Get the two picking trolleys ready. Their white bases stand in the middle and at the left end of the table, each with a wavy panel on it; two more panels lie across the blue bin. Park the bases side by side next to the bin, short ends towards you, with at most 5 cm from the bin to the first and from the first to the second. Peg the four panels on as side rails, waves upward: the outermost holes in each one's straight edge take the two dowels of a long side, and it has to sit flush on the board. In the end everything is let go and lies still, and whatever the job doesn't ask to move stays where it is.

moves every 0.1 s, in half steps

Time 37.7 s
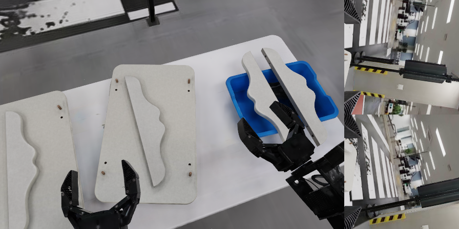C563 R546633326450499587584522549105e609629190 L460631295484491598598485515104e481630149

L509516517486500498500
L519530535471500498500
L529532555461498497500e463524553
L534540567454498494500e458534590
L543536572451502496500
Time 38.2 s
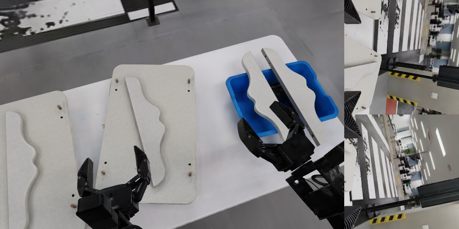C563 R546633326450499587584522549105e609629190 L466645306482528594597488522104e476634162

L540536575451500496500
L539532577454500494500e494512678
L539540577451500496500e453488687
L528542578448500499500
L526546579448500499500
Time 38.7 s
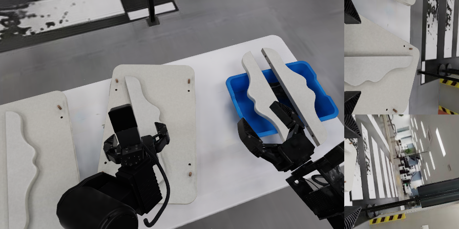C563 R546633326450499587584522549105e609629190 L477659324485570570596494526104e471633205

L521540569457498497500
L519536554463500499500
L514528538471500499500
L510518528481500500500
L506510514491500501500
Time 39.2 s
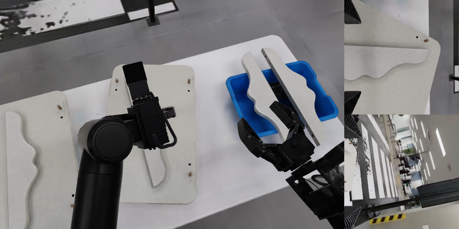C563 R546633326450499587584522549105e609629190 L480666334486586549596500528104e465618230

L501502504
hold
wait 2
L507528519
L509556538499500498500
L504574543
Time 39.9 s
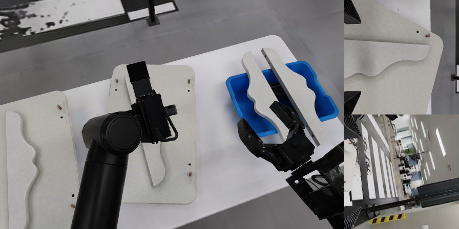C563 R546633326450499587584522549105e609629190 L482674340487587548596499528104e465615234

L494578546
L490564533
L485548521
L493530517
L491520510
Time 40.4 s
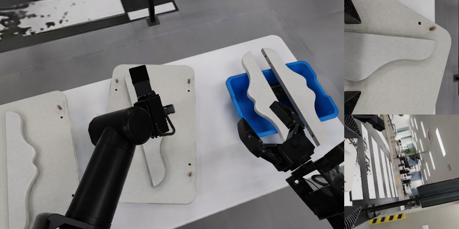C563 R546633326450499587584522549105e609629190 L481687347487587548596499528104e465606242

L494510505499500502460
L498504501499500502460
L501500502500500500460
L500500500499502502460
L501500498500502500460
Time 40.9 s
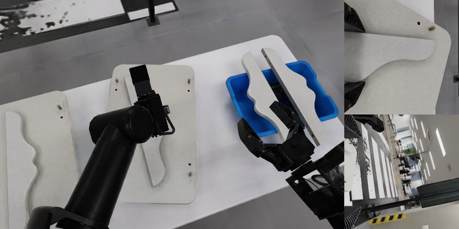C563 R546633326450499587584522549105e609629190 L480688348486587548596500528081e465604243

L501502498500500500460
L500500500500500500460
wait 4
R491502495487496500494 L500472500
R482504490472492502494 L500444500
R474494484461488503485e555490538 L513408506507500490490
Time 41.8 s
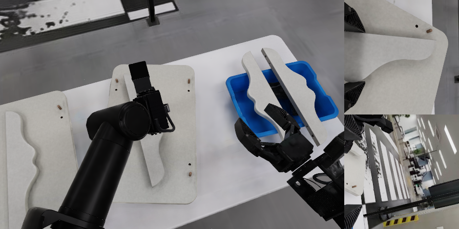C563 R544636324447512584582531548099e611629193 L481681346487587547596499527081e462604242

R468494482453486502488e555494561 L524390503510500482490
R464490483454484501483 L540404498512500468490
R467486486455484503488 L556424494515500457490e448522463
R469486491455486503483 L554448487514498454490e448526457
R473490494453488502488e480512619 L552456487515500457490
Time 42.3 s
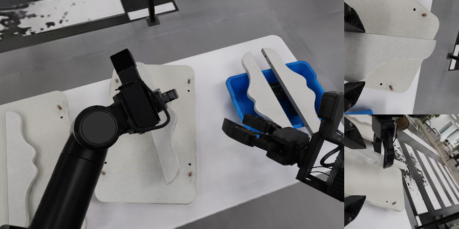C563 R534636317435546561574555538076e614631213 L492662344515582556590465526081e451610234

R472492496453486504483e496496622 L561458485516502455490
R473502494451484502488 L557458486514500454490
R472502496458488502486 L547462489512498460490
R475504494464490502491 L538466491511498466490
R481506492475492501491 L527474494508500475490e486508479
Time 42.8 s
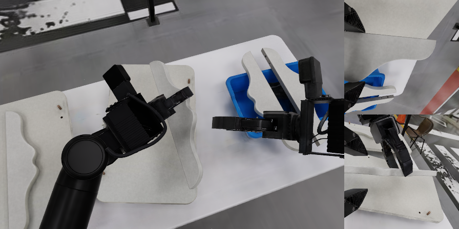C563 R527636314428562531569569522056e615627237 L506654341542565563572433521081e449618224

R489504496483496501495 L518480497505500483490e483500486
R494502498491498501500 L508488500504500493490
L506490500
L502494501
L499494502
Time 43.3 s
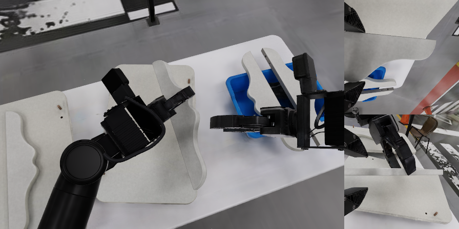C563 R526637313427563527568571519053e615626240 L507652340545562564568430520081e447618223

L499494502
L501494502
L501494502
L502496501
hold
hold
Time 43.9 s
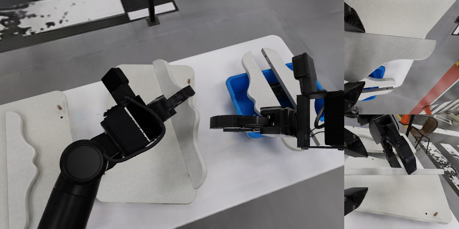C563 R526637313427563527568571519053e614626240 L507652340545561565568429519081e447618223

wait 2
R477520508
R455540516
R440550517
R437552521
R447542515
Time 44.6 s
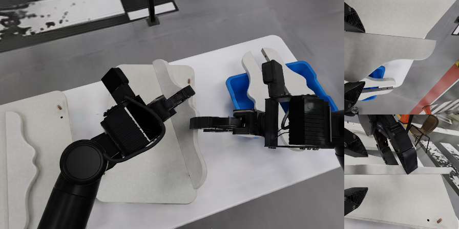C563 R514647318427563527568571519053e606629242 L507652340545561565568429519081e447618223

R461530511e480500517
R476518509e495496515
R486514506499500498500
R494508505499500498460
R499502504501500498460
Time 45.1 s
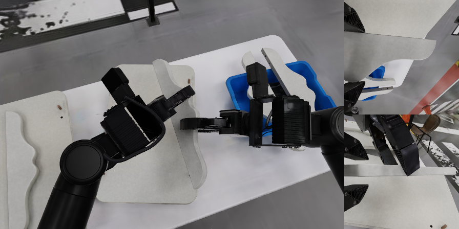C563 R509651319427563526568571519033e603629244 L507652340545561565568429519081e447618223

R499502502500500500460
R500502500500500500476
R502504501501500498482
R502502501501500498482
R502502501501502498482
hold
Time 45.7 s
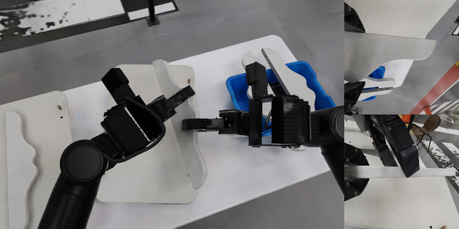C563 R509651319427563526568570519019e603629244 L507652340545562564568429519081e447618223

hold
hold
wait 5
L499500502500500500523
L499500502500500500523
L500500500500500500521
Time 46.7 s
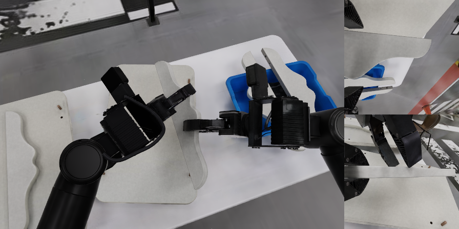C563 R510652319429565527570569518019e603629244 L507651341546561565568429519097e447618223

R494492498 L499504498499500502510
R494490498 L499504498
R498494501 L499506498
R498494501 L499504498
hold
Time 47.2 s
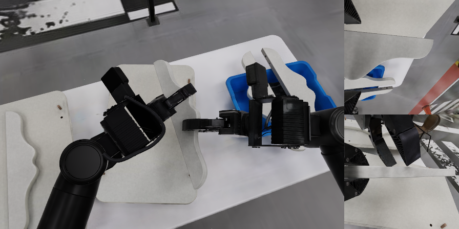C563 R509651319428564527569570519019e603629244 L507651341545561565568429519104e447618222

L491490487
L484480476
L473466467
L467460457
R501504502501502490490 L463468449499506498500
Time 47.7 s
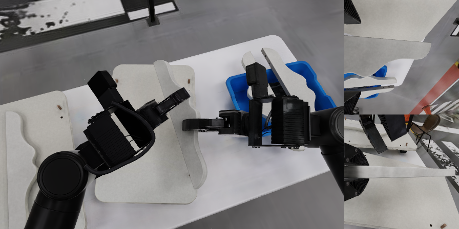C563 R509652320429565527570569518019e603629245 L502645332546562564568429519104e441618217

R505508506502506480490e498496512 L463480445497512497500
R500504508504512472490e488496517 L458504447494520498500
R503508509505514462490 L461520448492526498500
R498508508506512460490 L460532454490526497500
R497506510507512462490 L465538456490526497500
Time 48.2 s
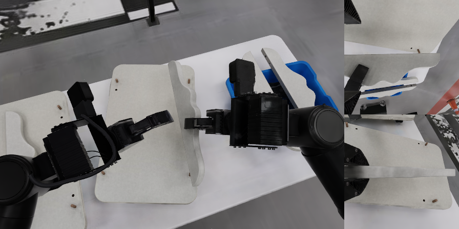C563 R512655322457583537590542511019e598627251 L494648318561563548569428508104e431612213

R499506510507514462490e476482539 L466542454490526497500
R501508511506514460490e477476547 L465542456490526497500
R505512512507514458490 L467534463492522498500
R501512511506514460490 L474526469492518498500
R514532515508510461490 L482520478494514498500
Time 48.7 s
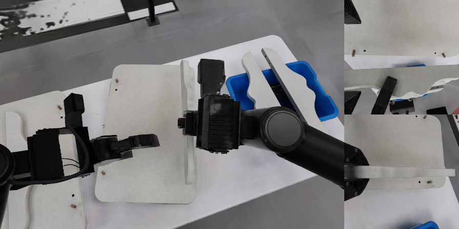C563 R511658324490590543599511498019e597614268 L487657307571564530567426499104e427606217

R518552516509508465490e485422571 L486514485496510499500
R515552511504502480490 L496506493e488480507
R505542504 L500500500e487482502
R503528503
R504520501
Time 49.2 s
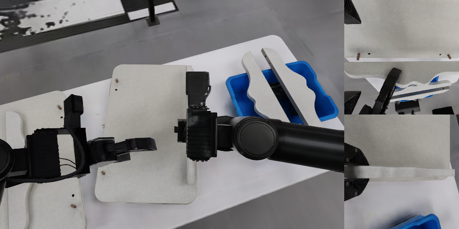C563 R513668325501589545600500497019e595606276 L486658306572564526567426498104e425603219

R501510502e500490508
R503506503e501488509
R505500506
R503498505
R503498503
R503498503
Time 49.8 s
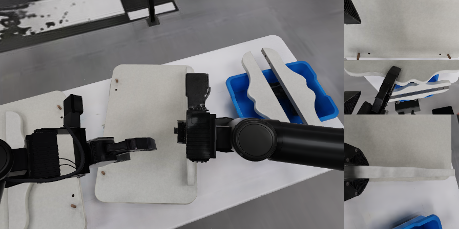C563 R513669325502589545600500497019e595604276 L486658306572564526567425498104e425603219

R503502503
R501504502501502498490
R501508502
R501508502501500498490e496484511
R501510502e498482512
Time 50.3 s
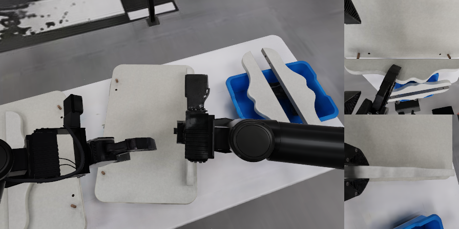C563 R513670326503589545600499496019e595603277 L486658306572564526567425498104e425603219

R503510503
R502514501
R502516501
R502514501e496490507
R501516498e497486510
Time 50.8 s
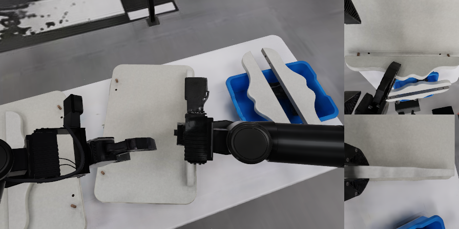C563 R513673326503589545600499496019e594602278 L486658306572564526567425498104e425603219

R501512502
R502512501
R500512500
R500514500
R502514501e496490507
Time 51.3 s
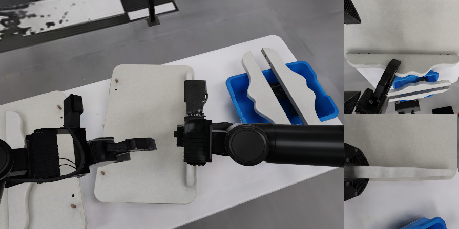C563 R513676326503589545600499496019e594601279 L486658306572564526567425498104e425603219

R502514501e495488509
R501514502
R502512501
R502506501
R502506501
R502506501
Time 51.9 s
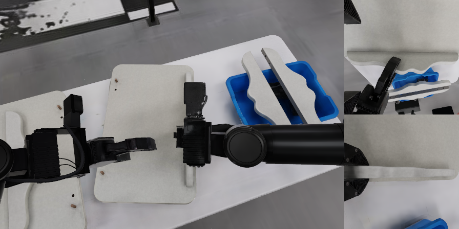C563 R513678326503589545600499496019e594600280 L486658306572564526567425498104e425602218

R500500500
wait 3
R507502504500498500490 L465504498501496511500
R514502509500496500490 L430506495502492520500
R529500515500492500490 L390508496504486526500
R540500521500488500490 L372510494505484533500
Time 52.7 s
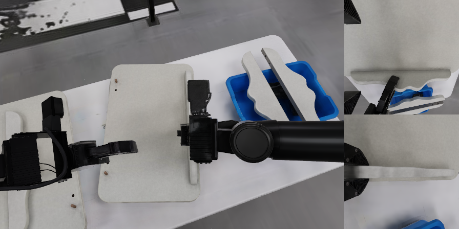C563 R516678329500589545600500501019e597598280 L469660305559574532578437502104e420600213

R552500528501486498490 L364510494506484535500
R559500533501484498490 L366508494506484535500
R563500534501484498490 L364510494504484535500
R563502534501484498490 L364510494504484535500
R561502533501484498490 L364510494504484535500
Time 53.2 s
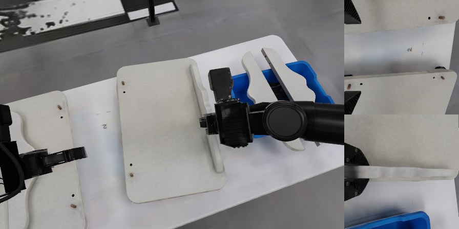C563 R529678337492589545599500517019e609592280 L432663304527586543593465512104e412594203

R563502534501484498490 L364510492504484535500
R557502532501486498490 L364508492506484535500
R552502528501488498490 L364508492506484535500
R540502521501492498490 L385508492503486530500
R533502516499494498490 L406510492501488523500
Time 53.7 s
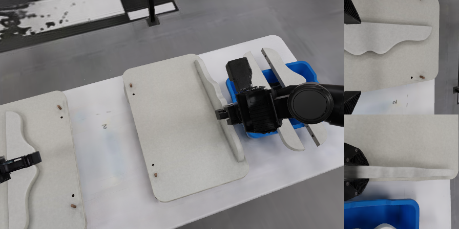C563 R540678343487589544596500528019e616586279 L399664303494587548597493524104e408590196

R522502511 L433510492501492517500
R519502508501496498490 L450508493500494513500
R511502504 L476506495500496506500
R508502502 L493504496
R504502499 L499502498
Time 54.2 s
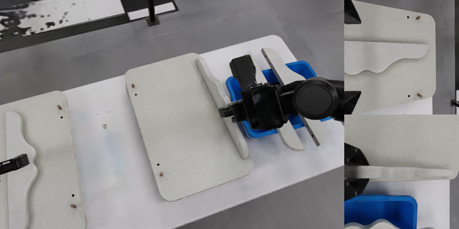C563 R543678344487589544595499531019e618585279 L391665302486586548596500528104e408590195

R504502499
R504502499
R504502499
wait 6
R500500500500500500526 L496520511
R500500500500500500526 L493540523
R498500499499500502522 L496564534
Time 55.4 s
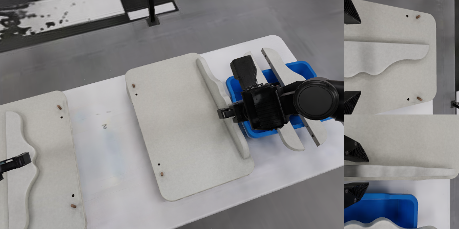C563 R544678344487589544595499531039e618585279 L389671305486586549596500528104e410592199

R496498501499500502508 L492574541498498499500
R498466501 L493570538
R498432501 L492558533
R494408506 L490542524500496500500
R493408504 L495532517
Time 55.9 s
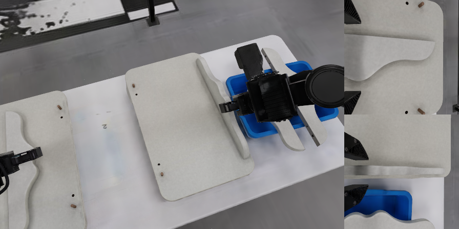C563 R544666344488590543595499530043e621581279 L388686313485587548595500530104e417597211

R493428504 L496520511
R493446504 L498514508
R496472501 L498506506500500500460
R498488501 L501502502500500500460
R498496499 L501498502500502500460
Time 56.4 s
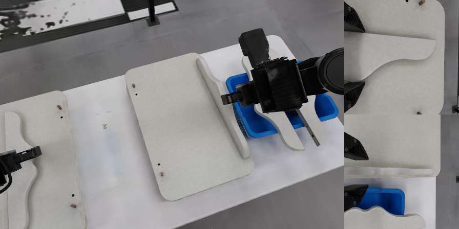C563 R544657345487589544595499531043e622577279 L387688315485587548595500531081e419598214

R496498499 L500500500500502500460
R496498499 L501502498500500500460
R496498499 L500502500500500500460
R496498499 L500502500498500499460
hold
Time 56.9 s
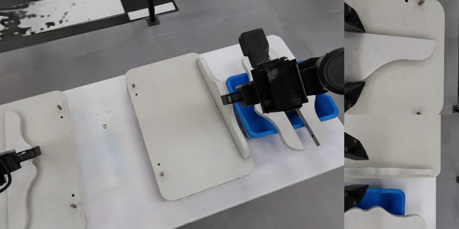C563 R544657344487589543595499531043e622577279 L387688315485587548595500530081e419598214

hold
hold
hold
R481492488498500508500 L502470499
R464484474495500515500 L502440499
R450480459493500523500 L517404514506500495490
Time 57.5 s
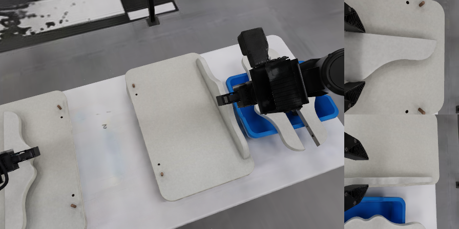C563 R538654341480589542595508531043e623577278 L389682313486588545595499530081e417596213

R440478450489500528500 L537386524509500492490
R435476447489500530500 L572408532512502483490
R435476447491500531500 L596436536513500477490
R435478445491500531505 L608460531512500474490
R435478445489500530505 L616468531511500472490
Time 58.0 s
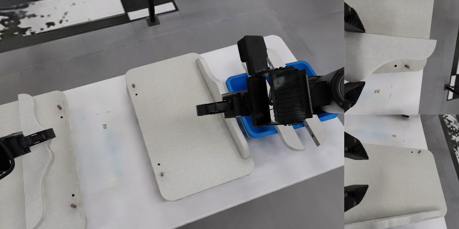C563 R520647328455583534589537528045e626580275 L411666319502585552593479530081e416596210

R433476444489500530505e506530487 L613468533511500472490e525538506
R435476447489500530500e504534487 L613468535513500472490e529542507
R433478444489498530500 L615468533511498472490
R433476444491500531500 L612468532511498472490
R442480451490500526500 L613466533513500472490
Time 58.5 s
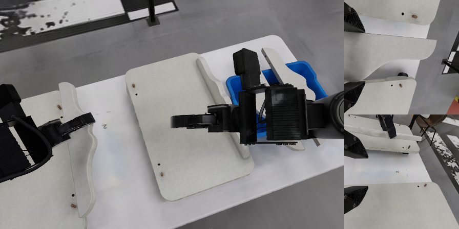C563 R502639315433569527574562524049e627586273 L442660327523578559585455527081e423606211

R453486456492498520500 L612470530511500472490
R466490473495500515500 L614468531511500472490
R477494478496500511500 L612468532511498472490
R491498489 L596470527510498476490
R497502495 L581474521508500480490
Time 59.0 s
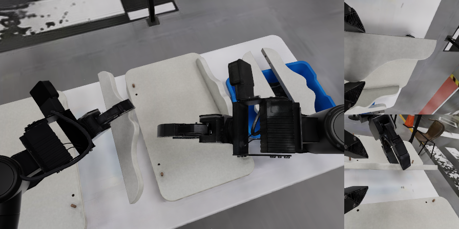C563 R496637309426563524567571521049e626589272 L469655333539566564572435523081e432614213

L555478517507500485490
L540480514505500489490
L518484510504498493490
L506488506
L498488506
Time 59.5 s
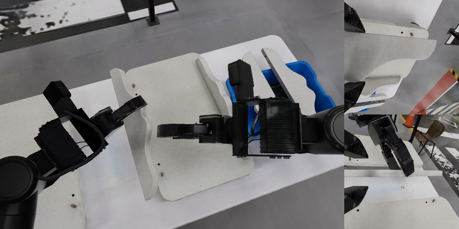C563 R496637309426563524567571521049e626589272 L476654334543562565568430522081e435616213

L498486506
L498486506
L498488506
L499492504
L501494504
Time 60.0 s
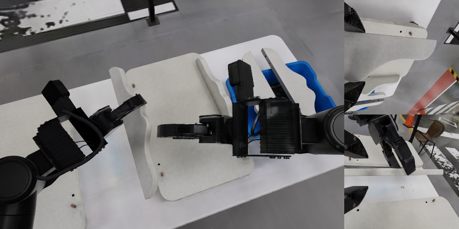C563 R496637309426563524567571521049e626589272 L476653335543562566568430522081e435616213

L501494502
hold
hold
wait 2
R479520508
R455540516
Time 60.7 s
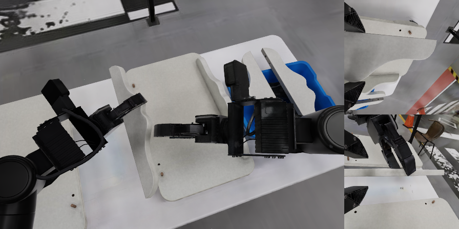C563 R492639310426562525567571522049e623591273 L476652335543561566567429521081e435616214

R444554518
R443558522
R454548519499500498500
R466538515
R479522513
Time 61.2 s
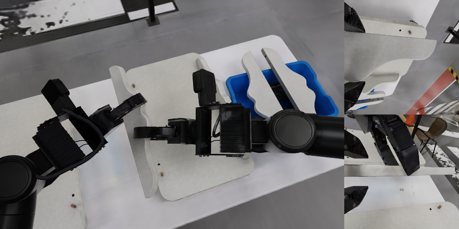C563 R480650313426563524567571522049e610597277 L476652335543561566567429521081e435616214

R487514509
R496506507500500500460
R499502504500500500460
R501500504500500500462
R503500505501500498480
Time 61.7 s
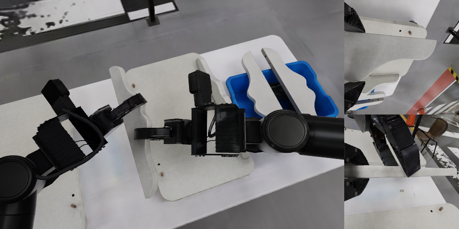C563 R478651314426563523567571522019e608598277 L476652335543561566567429522081e435616214

R503502505501500498482
R503502505501502498482
R503502505500502500482
R503502503
R503502505
R503500505
R503500503
R503502503
R503502503
R503502503
R503500503
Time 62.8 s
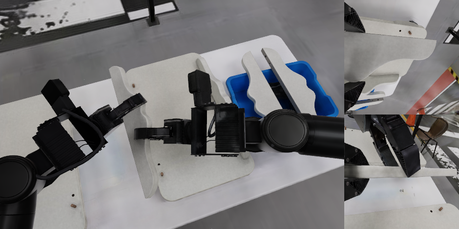C563 R478651314426563523567571522019e608598277 L476652335543561566567429522081e435616214

R503500503 L500500500500500500523
R503502503 L500500500500500500523
L500500500500500500521
R492494493 L498504499498500501510
R492492493 L498506499
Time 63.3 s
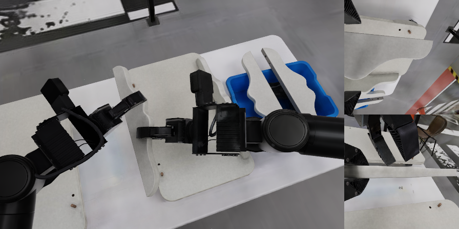C563 R479653315427564524568570521019e608598277 L476651336543561566567429521104e435616214

R495494496 L498506499
R496494499 L501506498
R498496499 L501504498
L492490485
L483476472
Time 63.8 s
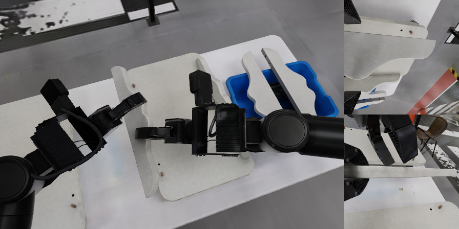C563 R479652314426563524568571522019e608598277 L476650333543562566567429522104e434616212

L467462458
L460456446
R502504507504500487490 L461474436499504498500
R505510512508500475490 L465494429495508496500
R503514518513498464490 L472522427493508496500
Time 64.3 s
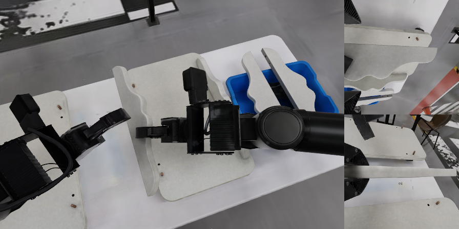C563 R480653316435571526576560524019e604596279 L468645318547562562567428521104e426614201

R508520523516500455490 L479536431492510493500
R506516527516500455490 L484548430490512493500
R506518527516500455490 L478548435489510495500
R510522528515500452490 L480542442491508495500
R509520526515500452490 L484534451493508496500
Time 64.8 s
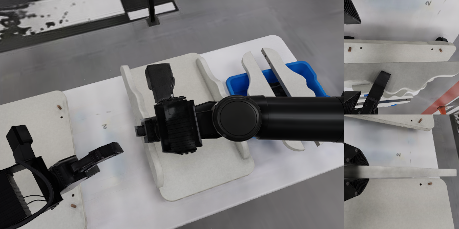C563 R482658321470588537593519530019e586590285 L465655301557563552564426520104e422613192

R509534526514500460490e423496499 L487524467494504498500
R506550521511500470490e436508491 L490516478496502499500
R510558509503502482490 L495506488
R510552503500502492490 L492502498
R511538505 L494500500
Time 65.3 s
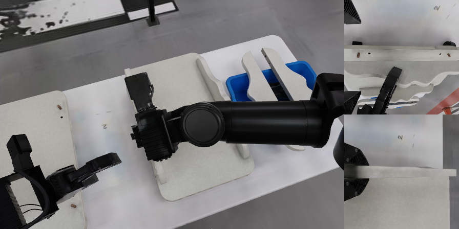C563 R482668324485589542595501531019e573591284 L464659297559564549564426520104e421612190

R508528500 L494500500
R506514502 L496498501
R504510501 L496498501
R504506501
R506506502
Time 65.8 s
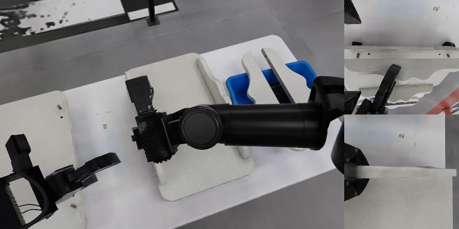C563 R482670324486589542595500531019e573592283 L463659297559564550564426520104e421612190

R506506502
R506506502
R506504502
R504502501
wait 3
R502504501
R502508501
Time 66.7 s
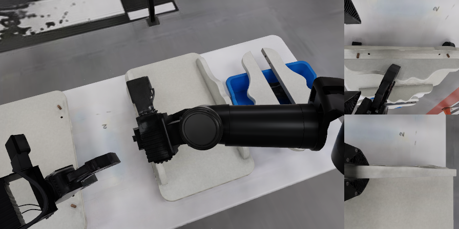C563 R483671325486589543595500531019e573592283 L463658297559564550564426520104e421612190

R502510501
R502508501501500498490
R500510500
R498510499
R499514498
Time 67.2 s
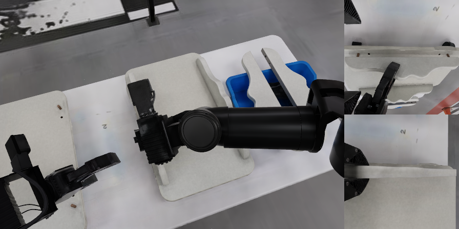C563 R484674325487589543595499531019e572593283 L463658297559564550564426520104e421612190

R498514499
R497512497
R499514498
R499516498
R499514498
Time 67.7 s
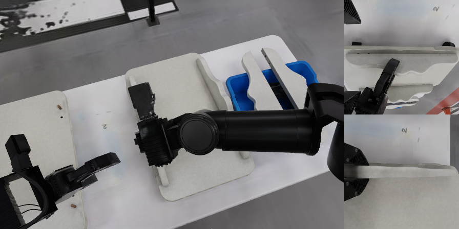C563 R483677325487589543595499531019e571594282 L463658297559564550564426520104e421612190

R498512499
R498514499
R501512498
R501508498
R500500500
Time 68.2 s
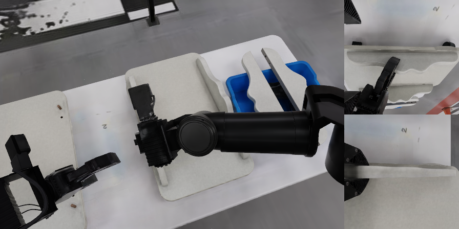C563 R483679325487589543595499531019e571595282 L463658297559564550564426520104e421612190

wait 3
R500502500500500500526
R500500500500500500526
R500500500500500500522
R499500498500500500508
hold
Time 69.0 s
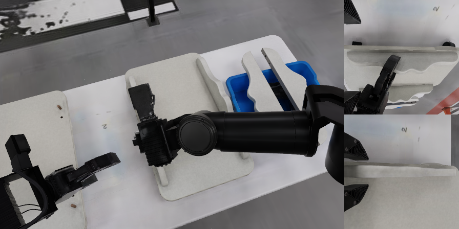C563 R483679325487589543595499530043e571594282 L463658297559564550564426520104e421612190

hold
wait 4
R500468500
R500434500
R513394512
R529378515
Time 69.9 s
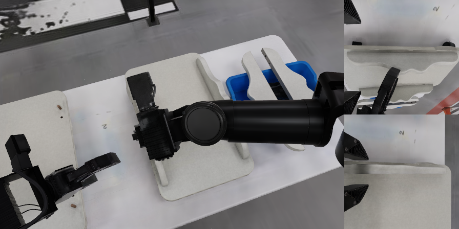C563 R486665325488590542595498530043e577590284 L463658297559564550564426520104e421612190

R570408532503500503521
R603446538505500504521
R629472542502504501531
R622472537501502502521
R624470540503500503528
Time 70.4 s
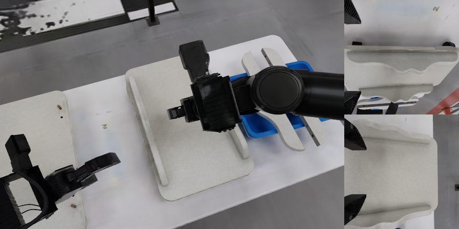C563 R514653334487589544596500529079e603582285 L463658297559564550564426520104e421612190

R626472541504500501520
R625484542504502501522e594490466
R627498543504504501514e586494459
R625526536502504501508
R622540537
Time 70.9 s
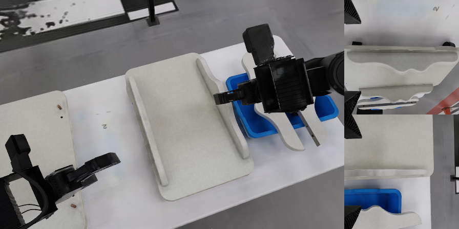C563 R545653345486587547596500529104e625578276 L463658297559564550564426520104e421612190

R625550536
R631554538501504498500
R612546530
R594540522
R566528518e519510481
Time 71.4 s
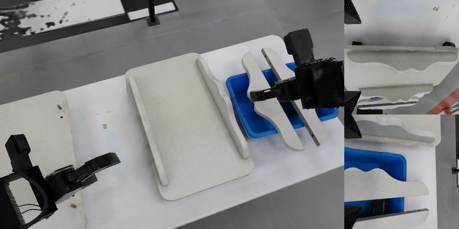C563 R572663353486587548596500528104e635577269 L463658297559564550564426520104e421612190

R552520514500504500500e513510485
R523510507
R513502504
hold
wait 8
R498520512
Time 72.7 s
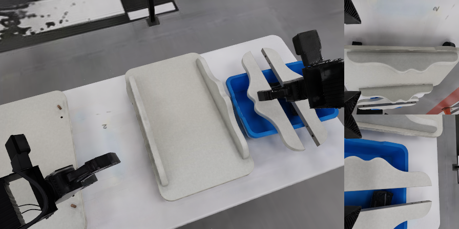C563 R576666355487587548596500526104e636578268 L463658297559564550564426520104e421612190

R495538524
R490562533
R492574541
R493572536
R497560530
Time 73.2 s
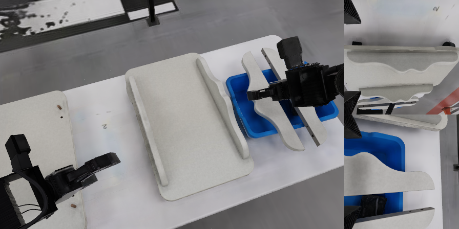C563 R574681364486587548596501527104e626585274 L463658297559564550564426520104e421612190

R497544524
R499534518
R500522513
R500516506
R499508504502500499460
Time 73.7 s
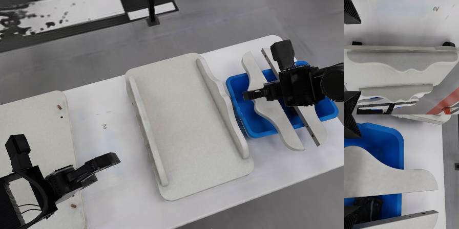C563 R573687367487587548597500526102e620588276 L463658297559564550564426520104e421612190

R498504499502500501460
R499502498500500500460
R501500498500500500460
R498500499500500500460
R498500499500500500460
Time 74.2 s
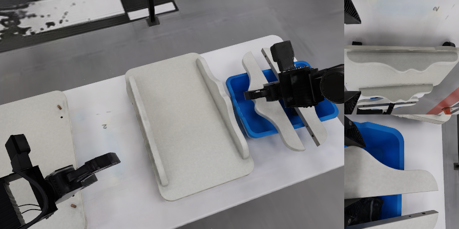C563 R573687367487586549597500526081e621588276 L463658297559564550564426520104e420612190

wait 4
R498470499 L494496498
R498438499 L487490496
R484396504501500502490 L479484494502498501492
R468374503500500506490 L476480495503496503492
R435382493500498513490 L478480491503496503488
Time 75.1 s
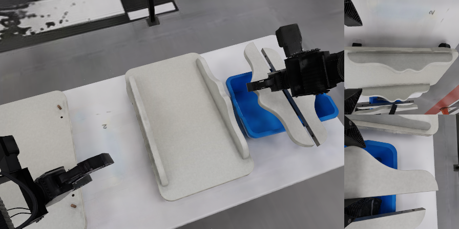C563 R569669365485587546597502526081e625582276 L459655296557564551565426520097e418610188

R417398485500498515490 L478480491503496503492
R396426470497496518490 L475482492501496502490
R387438472498498520490e484516505 L477482493502498501493
R380460468498498520490e475528507 L477480493503498503491
R376476462496498520490 L478480491503496503494
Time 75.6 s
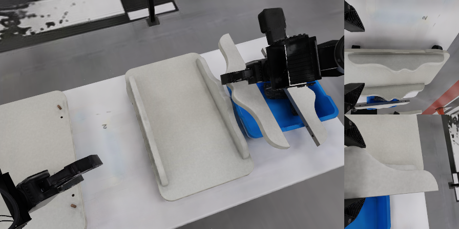C563 R542654357472585543595518526081e622583277 L453650294554564554566427520084e416607183

R379486459494498519490 L478480491503496503491
R378486461496498520490 L476482490501498502493
R380486461496500520490 L475480492502498501490
R377486458496498520490 L475480492504496501493
R378486461496498520490e444544504 L478482491503496503491
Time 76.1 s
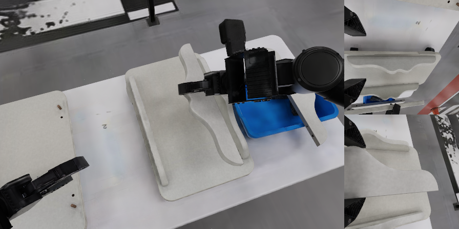C563 R511651346457581539590535526081e611590280 L447645292551564558566428521071e413603179

R380488461494498519490e439546500 L480480492501496502494
R380492461494500521490 L477480493501496502491
R383492466496500520490 L475482492503498503493
R382498462494500519490 L478480491504498501490
R382502462494500519490 L476480490503496503493
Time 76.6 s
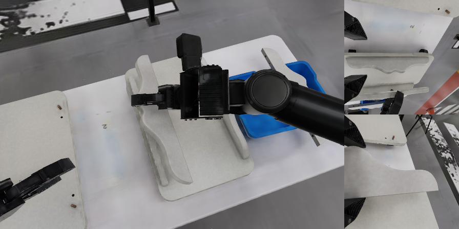C563 R479650335443574535582551524081e593600279 L441640290548563560567429521059e412600175

R382508462494500519490 L480484492501498502492
R384508462494500519490 L485486495502498501495
R384508462494498519490e417530477 L489490496
R384508462495500517490e414524474 L492492498
R401506470493502517490 L496496499
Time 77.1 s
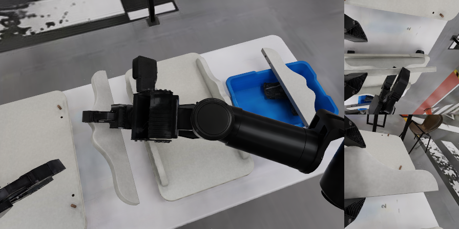C563 R449652325431565531572566522081e574606275 L438637289547563562567429521053e411598173

R418504475496500513490
R445506487498500508490
R459504490498500506490
R481498500
R494494505
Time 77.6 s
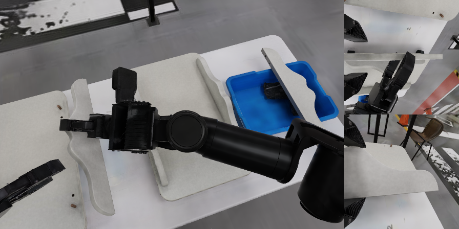C563 R437653321427562529568570521081e564607272 L437637289547563562567429521053e411598173

R498494506
R498494506
R498494506
R499494504
R499496502
hold
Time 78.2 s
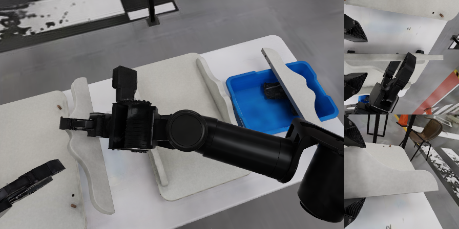C563 R437653321427562529568570521081e564607272 L437637289547563562567429521053e411598174

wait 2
L515520519
L530540538
L546554548
L545554551
L538542541
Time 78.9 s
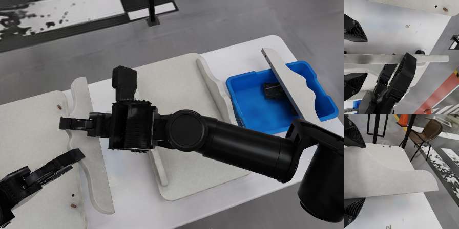C563 R437653321427562529568570521081e564607272 L445647299547563562568430521053e415606182

L530532530
L518520522
L517514514
L508506507500500500460
L506504502500500500460
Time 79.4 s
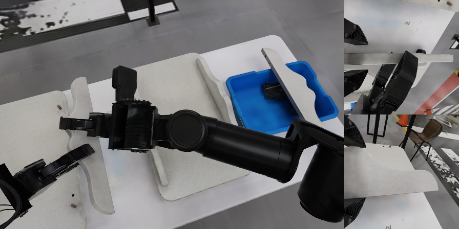C563 R437653321427562529568570521081e564607272 L448651303547563562568429521034e417609186

L504502501500500500460
L504502499501500498475
L502506499498500499482
L502506499498500499482
L501506498500500500482
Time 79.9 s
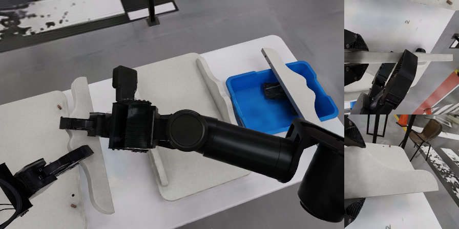C563 R437653321427562530568570521081e564607272 L448651303547562562567429520018e418609186

L501504498
L501504498
hold
hold
R498498499499500502524
R498498499499500502524
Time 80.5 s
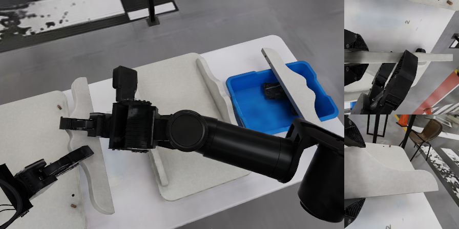C563 R437652321427561530568571521088e564607272 L448652303547563562568429521018e418609186

R500498500500500500521
R502506499501500498510 L503492503
R502506499 L503490505
R502506499 L503490505
R502504501 L501494502
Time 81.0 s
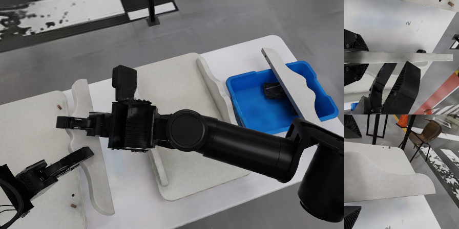C563 R437652321427561530567571521105e565607272 L448652302547563562568429521018e418609186

R502504501
R516492495
R529480488
R543464482
R549456475
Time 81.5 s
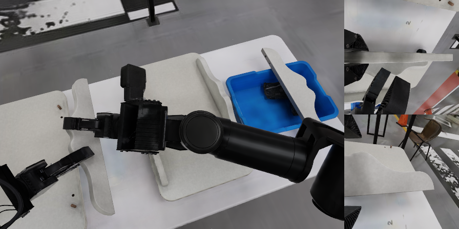C563 R444647319427562530568570521105e572609273 L448652303547563562567429521018e417609186

R550470461495496503500e565504507 L485502502496500513490
R544486445491492501500e562506502 L470506501492500525490
R533516439492488500500 L457510504489500536490
R518532434489486501500 L449516503486500546490
R514546435487488500500 L446514504485502550490
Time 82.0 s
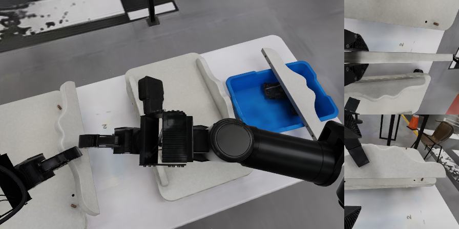C563 R453649305425563519566573521105e584611272 L438654303525579555585454527018e416605191

R511546436487488500500 L446512504485502550490
R511542445488490498500 L444512504485502548490
R510534455490492499500 L446514504485502548490
R506522466494494500500 L455532503488500540490
R505518476496496501500 L468546503491500531490
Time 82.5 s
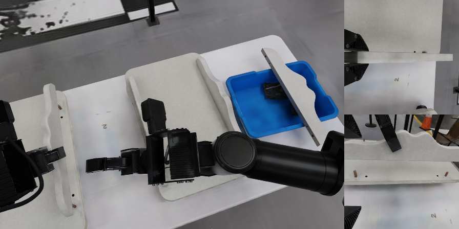C563 R455657293424564508564574520105e587614269 L425659305491589545595495529018e416603200

R502508488 L484554497493500515490
R502504494 L494548498
L495536496
L497526495
L497514497
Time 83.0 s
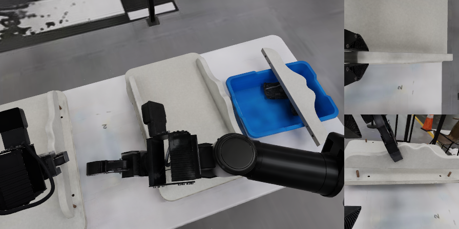C563 R455658292423564507564574520105e587615269 L423667305488589544596499529018e418605201

L497510495
L497506497
L497506497
L497504497
L497504497
L499504498
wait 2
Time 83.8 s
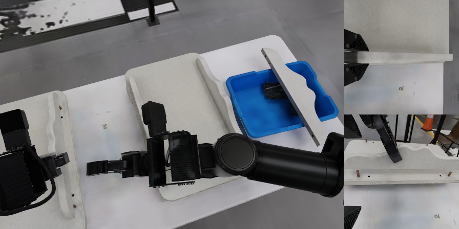C563 R455658292423564507564574520105e587615269 L423668304487589544596499529018e418605201

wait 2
L500504500
L502506501501500502490
L506508502
L508506500
L504508501
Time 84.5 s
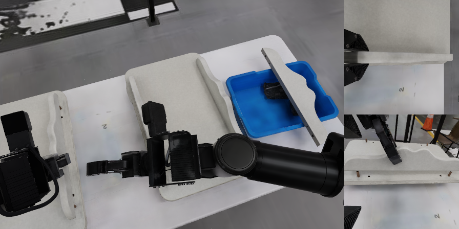C563 R455658292423564507564574520105e587615269 L423670304486589544596500530018e418606201

L502510501
L504514501
L502516501
L502512501
L502512499
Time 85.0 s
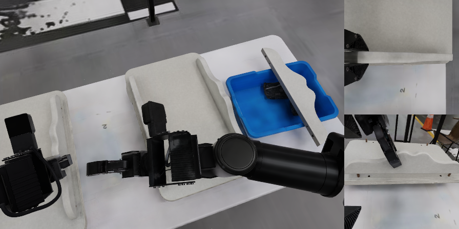C563 R455658292423564507564574520105e587615269 L424673305486589544596500529018e419607201

L502512501
L501512498
L501512498
L500514500
L500514500
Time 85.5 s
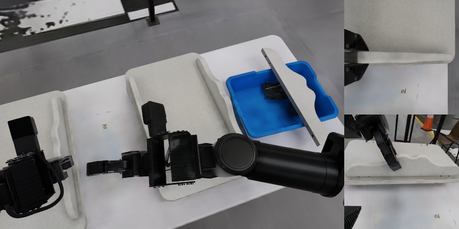C563 R455658292423564507564574520105e587615269 L424676305486589544596500529018e419607200

L502514499
L502514499
L502512499
L502506499
L500500500
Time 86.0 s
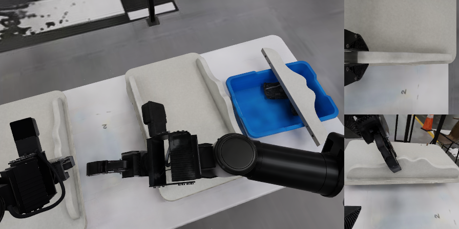C563 R455658292423564507564574520105e588614269 L423678305486588545596500530018e420608200

hold
hold
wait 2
R530494511504500495500
R560490523505500491500
R590478540507502490500 L510502503
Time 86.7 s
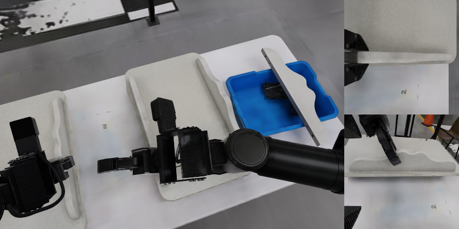C563 R464658295427568508568571521105e594613270 L424678305486589544596500530018e420608201

R607470545510502486500 L517502505
R617468548511504485500 L536500511
R616468546510502486500e579470495 L550502515
R616472546512502487500e576470490 L569502521
R615476548510504486500 L578502524
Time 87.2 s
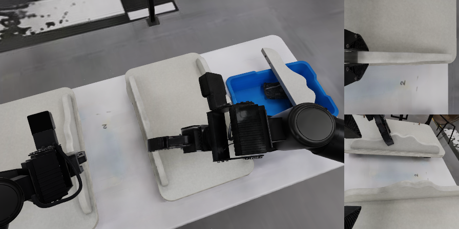C563 R495651306437576516577559525105e615604269 L433677309485589544595501530018e425611205

R616480544509504484500 L580502525
R617482548511504485500 L578502524
R617484548511502485500 L575502523
R619488547511502485500 L572502524
R619492549513504485500 L572502524
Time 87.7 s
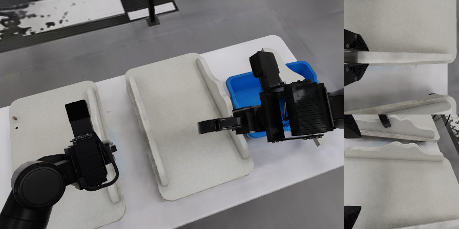C563 R526649318449583525585544527105e633591265 L451677315486589544595501530018e434616213

R619498549511504485500e551462472 L575502523
R619504547509502484500e542466471 L565502520
R623510550511504485500 L555502517
R625514551511506485500 L538502512e529510513
R622518546509504484500 L531502509e524508510
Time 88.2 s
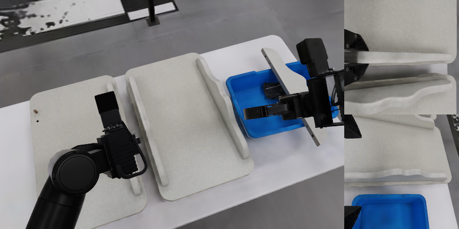C563 R557651329462586534591529529105e644581258 L465677320486589544596500529018e442618219

R622524546510504482500 L521502506
R624526546510504482500 L513502504
R621530543507504483500 L506502500
R623532544507506483500
R621534541509504484500
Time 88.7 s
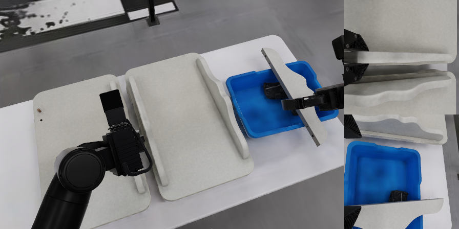C563 R588658341476587542595512529105e649574253 L467677321486589544596500529018e444618220

R621534541509504484500
R604532536506504487500
R587526531505504489500
R563518521504504493500
R546512514504502495500 Le490494499
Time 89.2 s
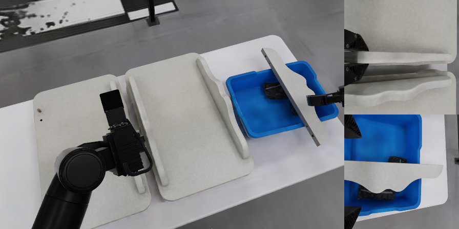C563 R610664349485587548596501527105e650573251 L468677321486589544595500530018e444618220

R525508508 Le490494499
R510504503
hold
hold
hold
hold
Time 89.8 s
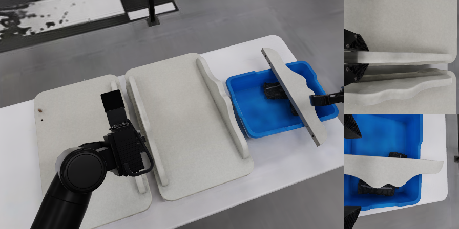C563 R612665349487587548596500527105e650573252 L468677321486589544596500529018e443618220

hold
hold
R496518511 L498500499502498501526
R494538521 L498500499502498501526
R489560530 L499500502500500500522
R490572539 L501496504502500501508
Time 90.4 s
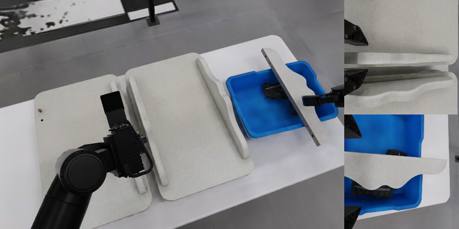C563 R611674354486586548596500527105e646580255 L468678320486589544595500530042e443617220

R489566534 L501464504
R493556531 L504432501
R496540526 L498410508
R495530517 L498408508
R498516514 L498428508
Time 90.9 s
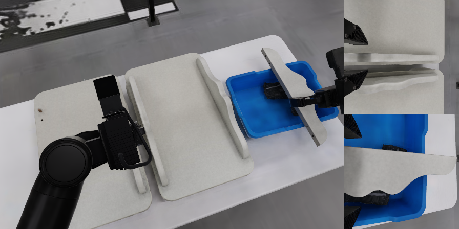C563 R609686360486587548596500527105e638589261 L468661320486589544595501530042e441615222

R499510510 L500448506e479472514
R500504506500500500460 L501474502e481478509
R499500502500500500460 L495490503
R499498502500500500460
R499498502500500500460
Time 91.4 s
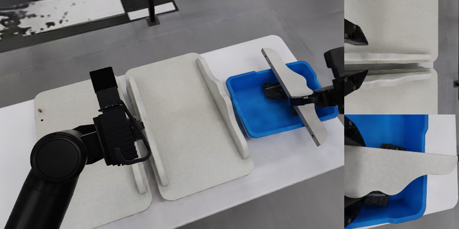C563 R609687361486587548596500527081e637590262 L468657321486588545596500530042e439612224

R499498502500500500460
R499498502500500500460
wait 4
R500468500 L499492498500508500500
R500438500 L497484495499516502500
R488396505506494494490 L492474493501524504500
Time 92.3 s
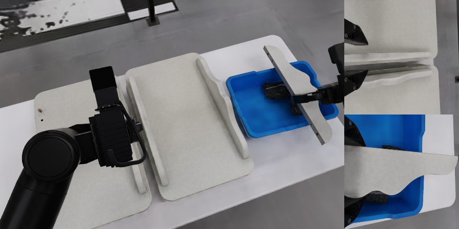C563 R609680360488587547596498527081e639586261 L468655320489588546598501522042e436610224

R475376501510486488490 L495468490501530502500e454456501
R450386493514472481490 L492466491503532503500e450450499
R441404488517464472490 L488466490502532507500
R427426480518460470490 L493468488501532504500
R424434481520460470490 L493466489503532503500
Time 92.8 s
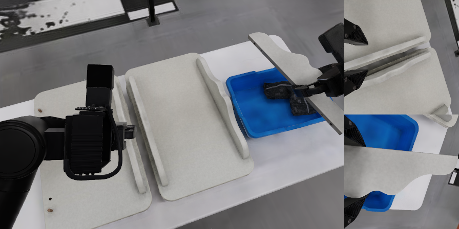C563 R597656357494583556582473550081e643578260 L467647316501588548600503492042e427600224

R418448475521462471490 L490466491503532505500
R410454474525462474490 L492464493503532505500e470450501
R401464470526460477490 L492462493503530505505e466444500
R399468469528460477490e488526507 L486464490502532507505
R395474466528460477490e483532509 L493466488501532504500
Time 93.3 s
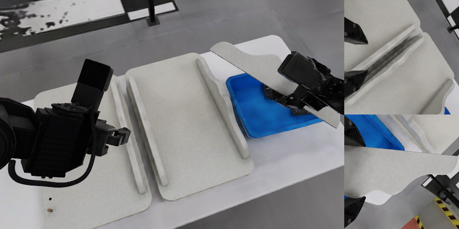C563 R575645351491569572551441563081e641580261 L466639313512588547592507462046e420589223

R393476465527460479490 L493464489501530502500
R392478463531460482490 L492462491503532503500e467442484
R390480464532460485490 L493462488503532503500e459428477
R387488459533460487490 L490466486502532507500
R385492459535462490490 L494470486502532507500
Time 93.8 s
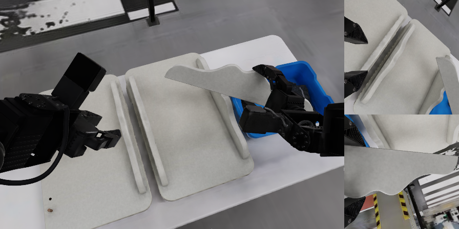C563 R547640344473547584519417552081e635586265 L464631310524587543577510437047e413576219

R382496455534462492490 L494468486503532505500
R381496457534460492490 L495470484501532504500e478442475
R385496460533460493490 L492470485501532504500e482446476
R386500461535462496490 L490470486502532507500
R388502462535462500490e458532514 L491474489501526504500
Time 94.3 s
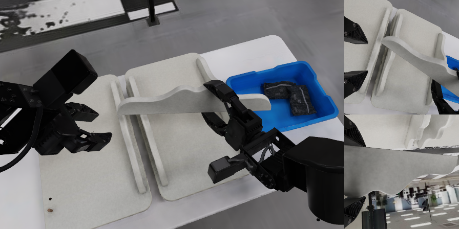C563 R516637334444520580500403524081e625592271 L463623306532588535555513418047e409564214

R386502461534462504490e455534511 L495478490501522502500
R390510462534464506490 L494486494501514502505
R388506464535464509490 L495490494499510502505
R406502471529470507490 L499494498499506502500
R423500478525474506490 L496498501
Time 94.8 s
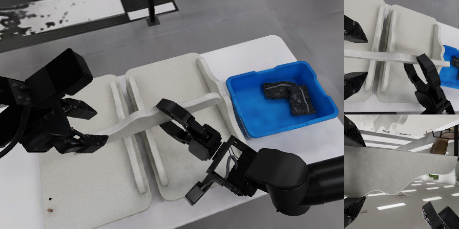C563 R488637324421494560504400495081e611599275 L463620305535588532546514412051e408562212

R445498487520482504490
R461498492514488502490
R480496496508494502490
R494496498e499508496
hold
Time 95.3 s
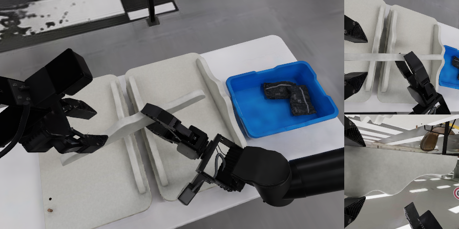C563 R481637322416488553506401487081e606600277 L462620305534588532546514412051e408562212

hold
hold
hold
hold
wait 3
L510526509
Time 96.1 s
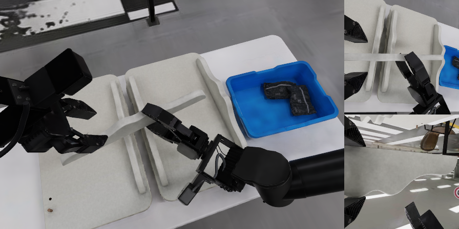C563 R481637323416488553506401487081e606601276 L462620306534588533546515412051e408562212

L521554519
L535576521
L535580523
L528566519
L521550513
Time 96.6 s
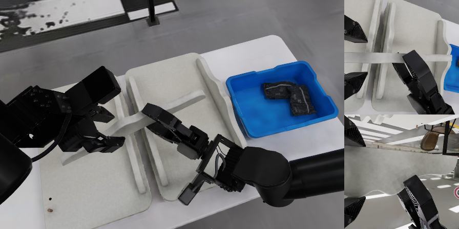C563 R481637323416488553506401487081e606601276 L468637311534588532546514412051e411569218

L515530511
L513520506
L508510502501502498460
L506504500501502498460
L502502499500500500460
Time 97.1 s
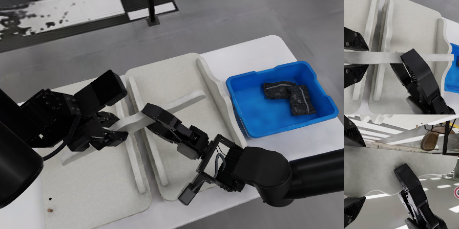C563 R481637323416488553506401487081e606601276 L470640312535588532545514412021e413571220

L502502501500500500477
L502502501500500500482
L502500501500500500482
L502500501500500500482
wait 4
R500500500500500500524
R500500500500500500524
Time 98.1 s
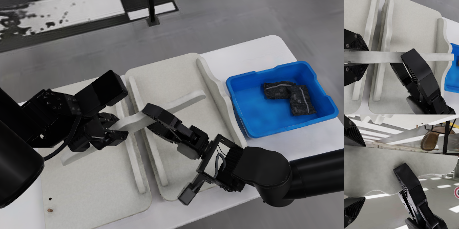C563 R481637323416488553506401487088e606601276 L470640312535588532546514412019e413571220

R500500500500500500521
R500504500498500499510
hold
hold
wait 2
R518504489
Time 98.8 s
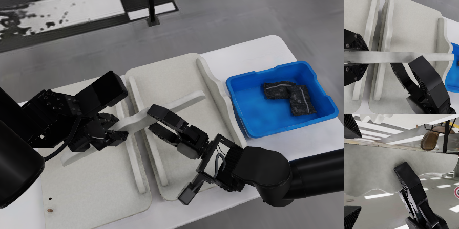C563 R482636322416488553507401487105e607600276 L470640312535588532546514412019e413571220

R536506478
R553514464499498496500
R561516452500496494500
R520518470499492483500 L478502495501486498490
R469520491496486472500 L457506491499474498490
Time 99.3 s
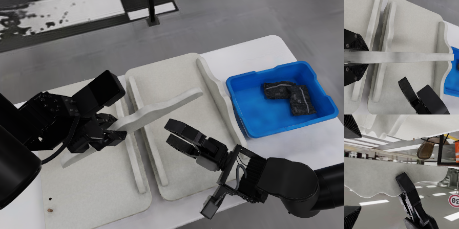C563 R490641315413498550497401490105e615597275 L468640312533588534551514415019e412572218

R436502512500482473500 L429512485497460497490
R425502519501482471500 L422514482497450495490
R423506525499484468500 L414514482497448495490
R425502527501484471500e444470531 L416514481497450495490
R424504529501482471500e437472529 L412514481497448495490
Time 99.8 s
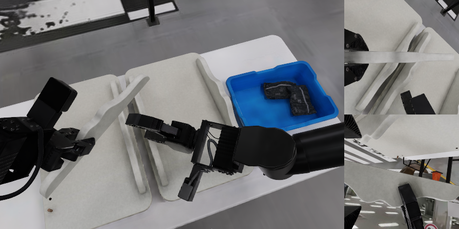C563 R471645318409525534470405490105e602587284 L447643308519587545584509446019e408576209

R424504531501484471500 L410514481497446495490
R423500533501486471500 L410516481497446495490
R424502531501484471500 L410520481497448495490
R424502535501484471500 L411530483498448493490
R424502537501486471500 L412538486496448493490
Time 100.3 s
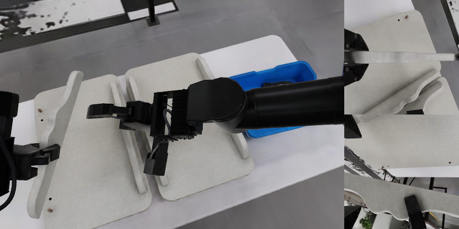C563 R450647323416550519447416485105e579579288 L425648304501588548600504492019e406580200

R436502533501488475500 L412550486495448494490e503530482
R449504530502490480500 L413556490497446495490e507534485
R468506528501494484500 L436568491497458495490
R477502522502496488500 L457574491497472497490
R490500518e474512488 L480566492497486497490
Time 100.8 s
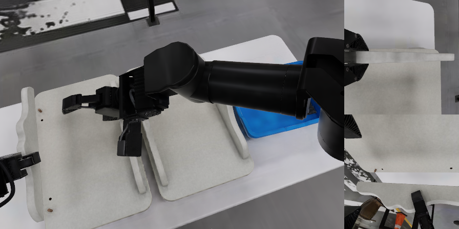C563 R440648327423563512436426480105e558576284 L408662302487588545596500528019e407587198

R499498510e497514495 L494558492
L501538496
L503528497
L501514498
L503510497
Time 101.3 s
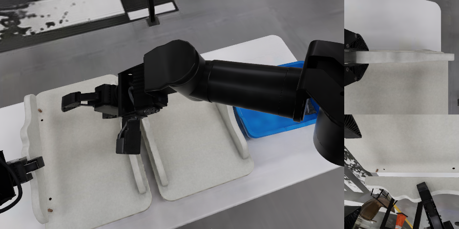C563 R440648328423563512436426480105e557577284 L407669302487589544596500529019e408589198

L503506497
L503506497
L501504496
L501504496
L501504498
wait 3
L500506500
L498512499500498500490
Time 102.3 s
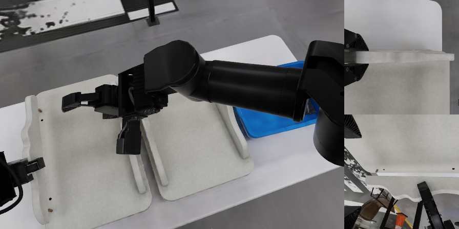C563 R440648328423563512436426480105e557577284 L407670302487589544596500529019e409590198

L500516500
L500510500
L500510500500498500490
L499512502
L499514502
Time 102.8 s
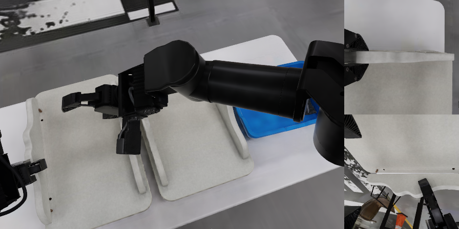C563 R440648328423563512436426480105e557577284 L407673302486589543595500530019e409591198

L499512502
L500512500
L500514500
L500514500
L501514498
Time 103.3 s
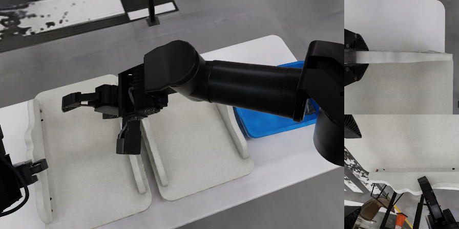C563 R440648328423563512436426480105e557577284 L407675303486589544595500531019e410592199

L500500500
L500500500500500500490
hold
hold
hold
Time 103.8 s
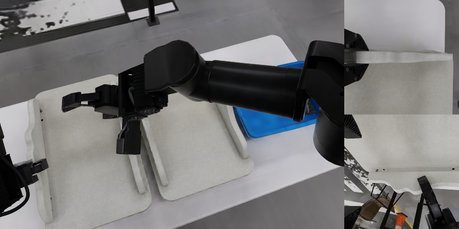C563 R440648328423563512436426480105e557577284 L407675303486589544595500531019e410592199

hold
L500490500
L500480500
L498466499
L496454501
L494466505
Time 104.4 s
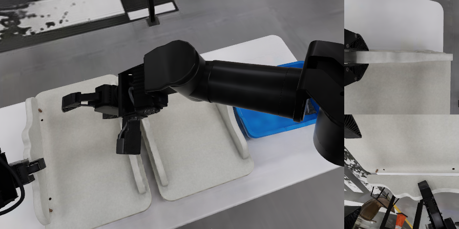C563 R440648328423563512436426480105e557577284 L407670302486589544595500530019e409590198

L496482505
L498500501
L498506501
L498508501
L499508502
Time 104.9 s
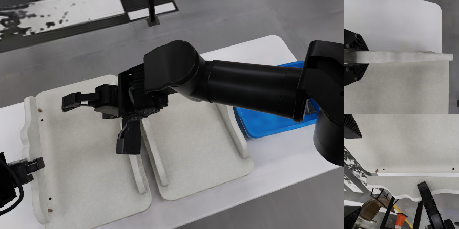C563 R440648328423563512436426480105e557577284 L407670302486589544595500531019e409590198

L501504502
hold
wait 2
L501504502
L503510503500502500490
L506512502
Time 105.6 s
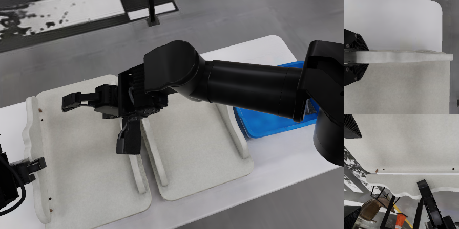C563 R440648328423563512436426480105e557577284 L407672302486589544595500530019e409591198

L504512501501502498490
L502512501
L498512499
L500514500
L502514501
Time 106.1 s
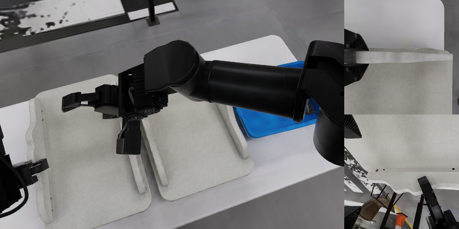C563 R440648328423563512436426480105e557577284 L408675302487588545596499529019e409592198

L500512500
L500514500
L500514500
L502512499
L500512500
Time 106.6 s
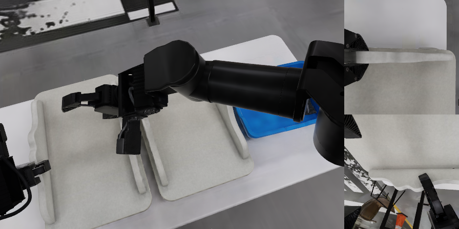C563 R440648328423563512436426480105e557577284 L408678302487588545596499529019e410593198

L500516500
L500514500
L500506500
L501504498
L501506498
L501506498
L500500500
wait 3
L500500500500500500525
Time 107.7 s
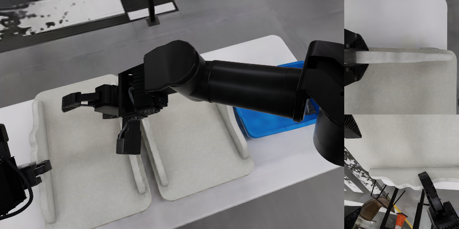C563 R440648328423563512436426480105e557577284 L408679303487588545596499529020e410593199

L500500500500500500525
L500502500500500500522
L500500500500500500509
hold
hold
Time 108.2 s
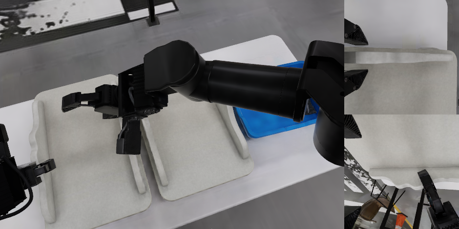C563 R440648328423563512436426480105e557577284 L408679303487588545596499529043e410593199

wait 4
L500470500
L500438500
L492398500502500501509
L492378493502500501509
L488390486503500503540
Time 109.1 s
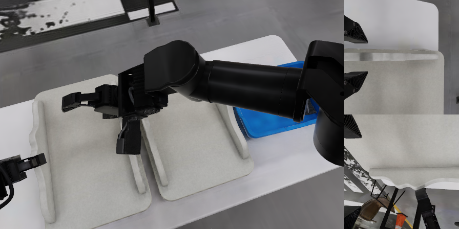C563 R440648328423563512436426480105e557577284 L408659301488589544596498529054e407586196

L486412477503500503536
L489444474502500501540
L489458480502500501527
L495480488500500500517
L497490497500500500507
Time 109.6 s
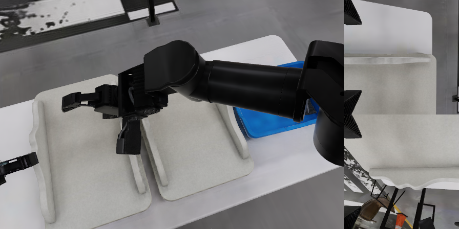C563 R440648328423563512436426480105e557577284 L406648296488588545596498529103e404580191

L498498499
L496498501
L496498501
hold
hold
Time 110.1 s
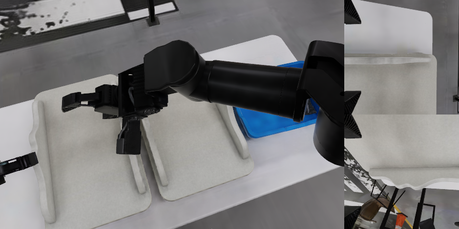C563 R440648328423563512436426480105e557577284 L406648296488588545596498529104e404580191

hold
hold
hold
hold
hold
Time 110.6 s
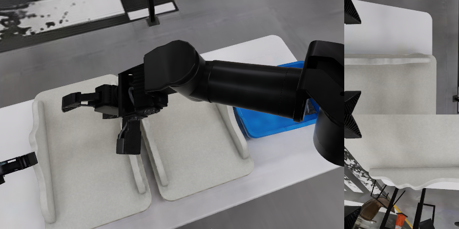C563 R440648328423563512436426480105e557577284 L406648296488588545596498529104e404580191

hold
hold
hold
hold
hold
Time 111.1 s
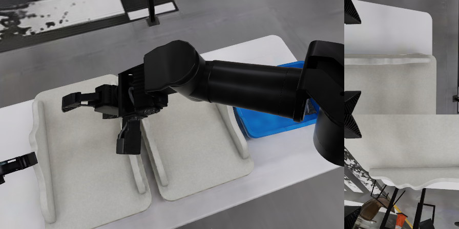C563 R440648328423563512436426480105e557577284 L406648296488588545596498529104e404580191

done
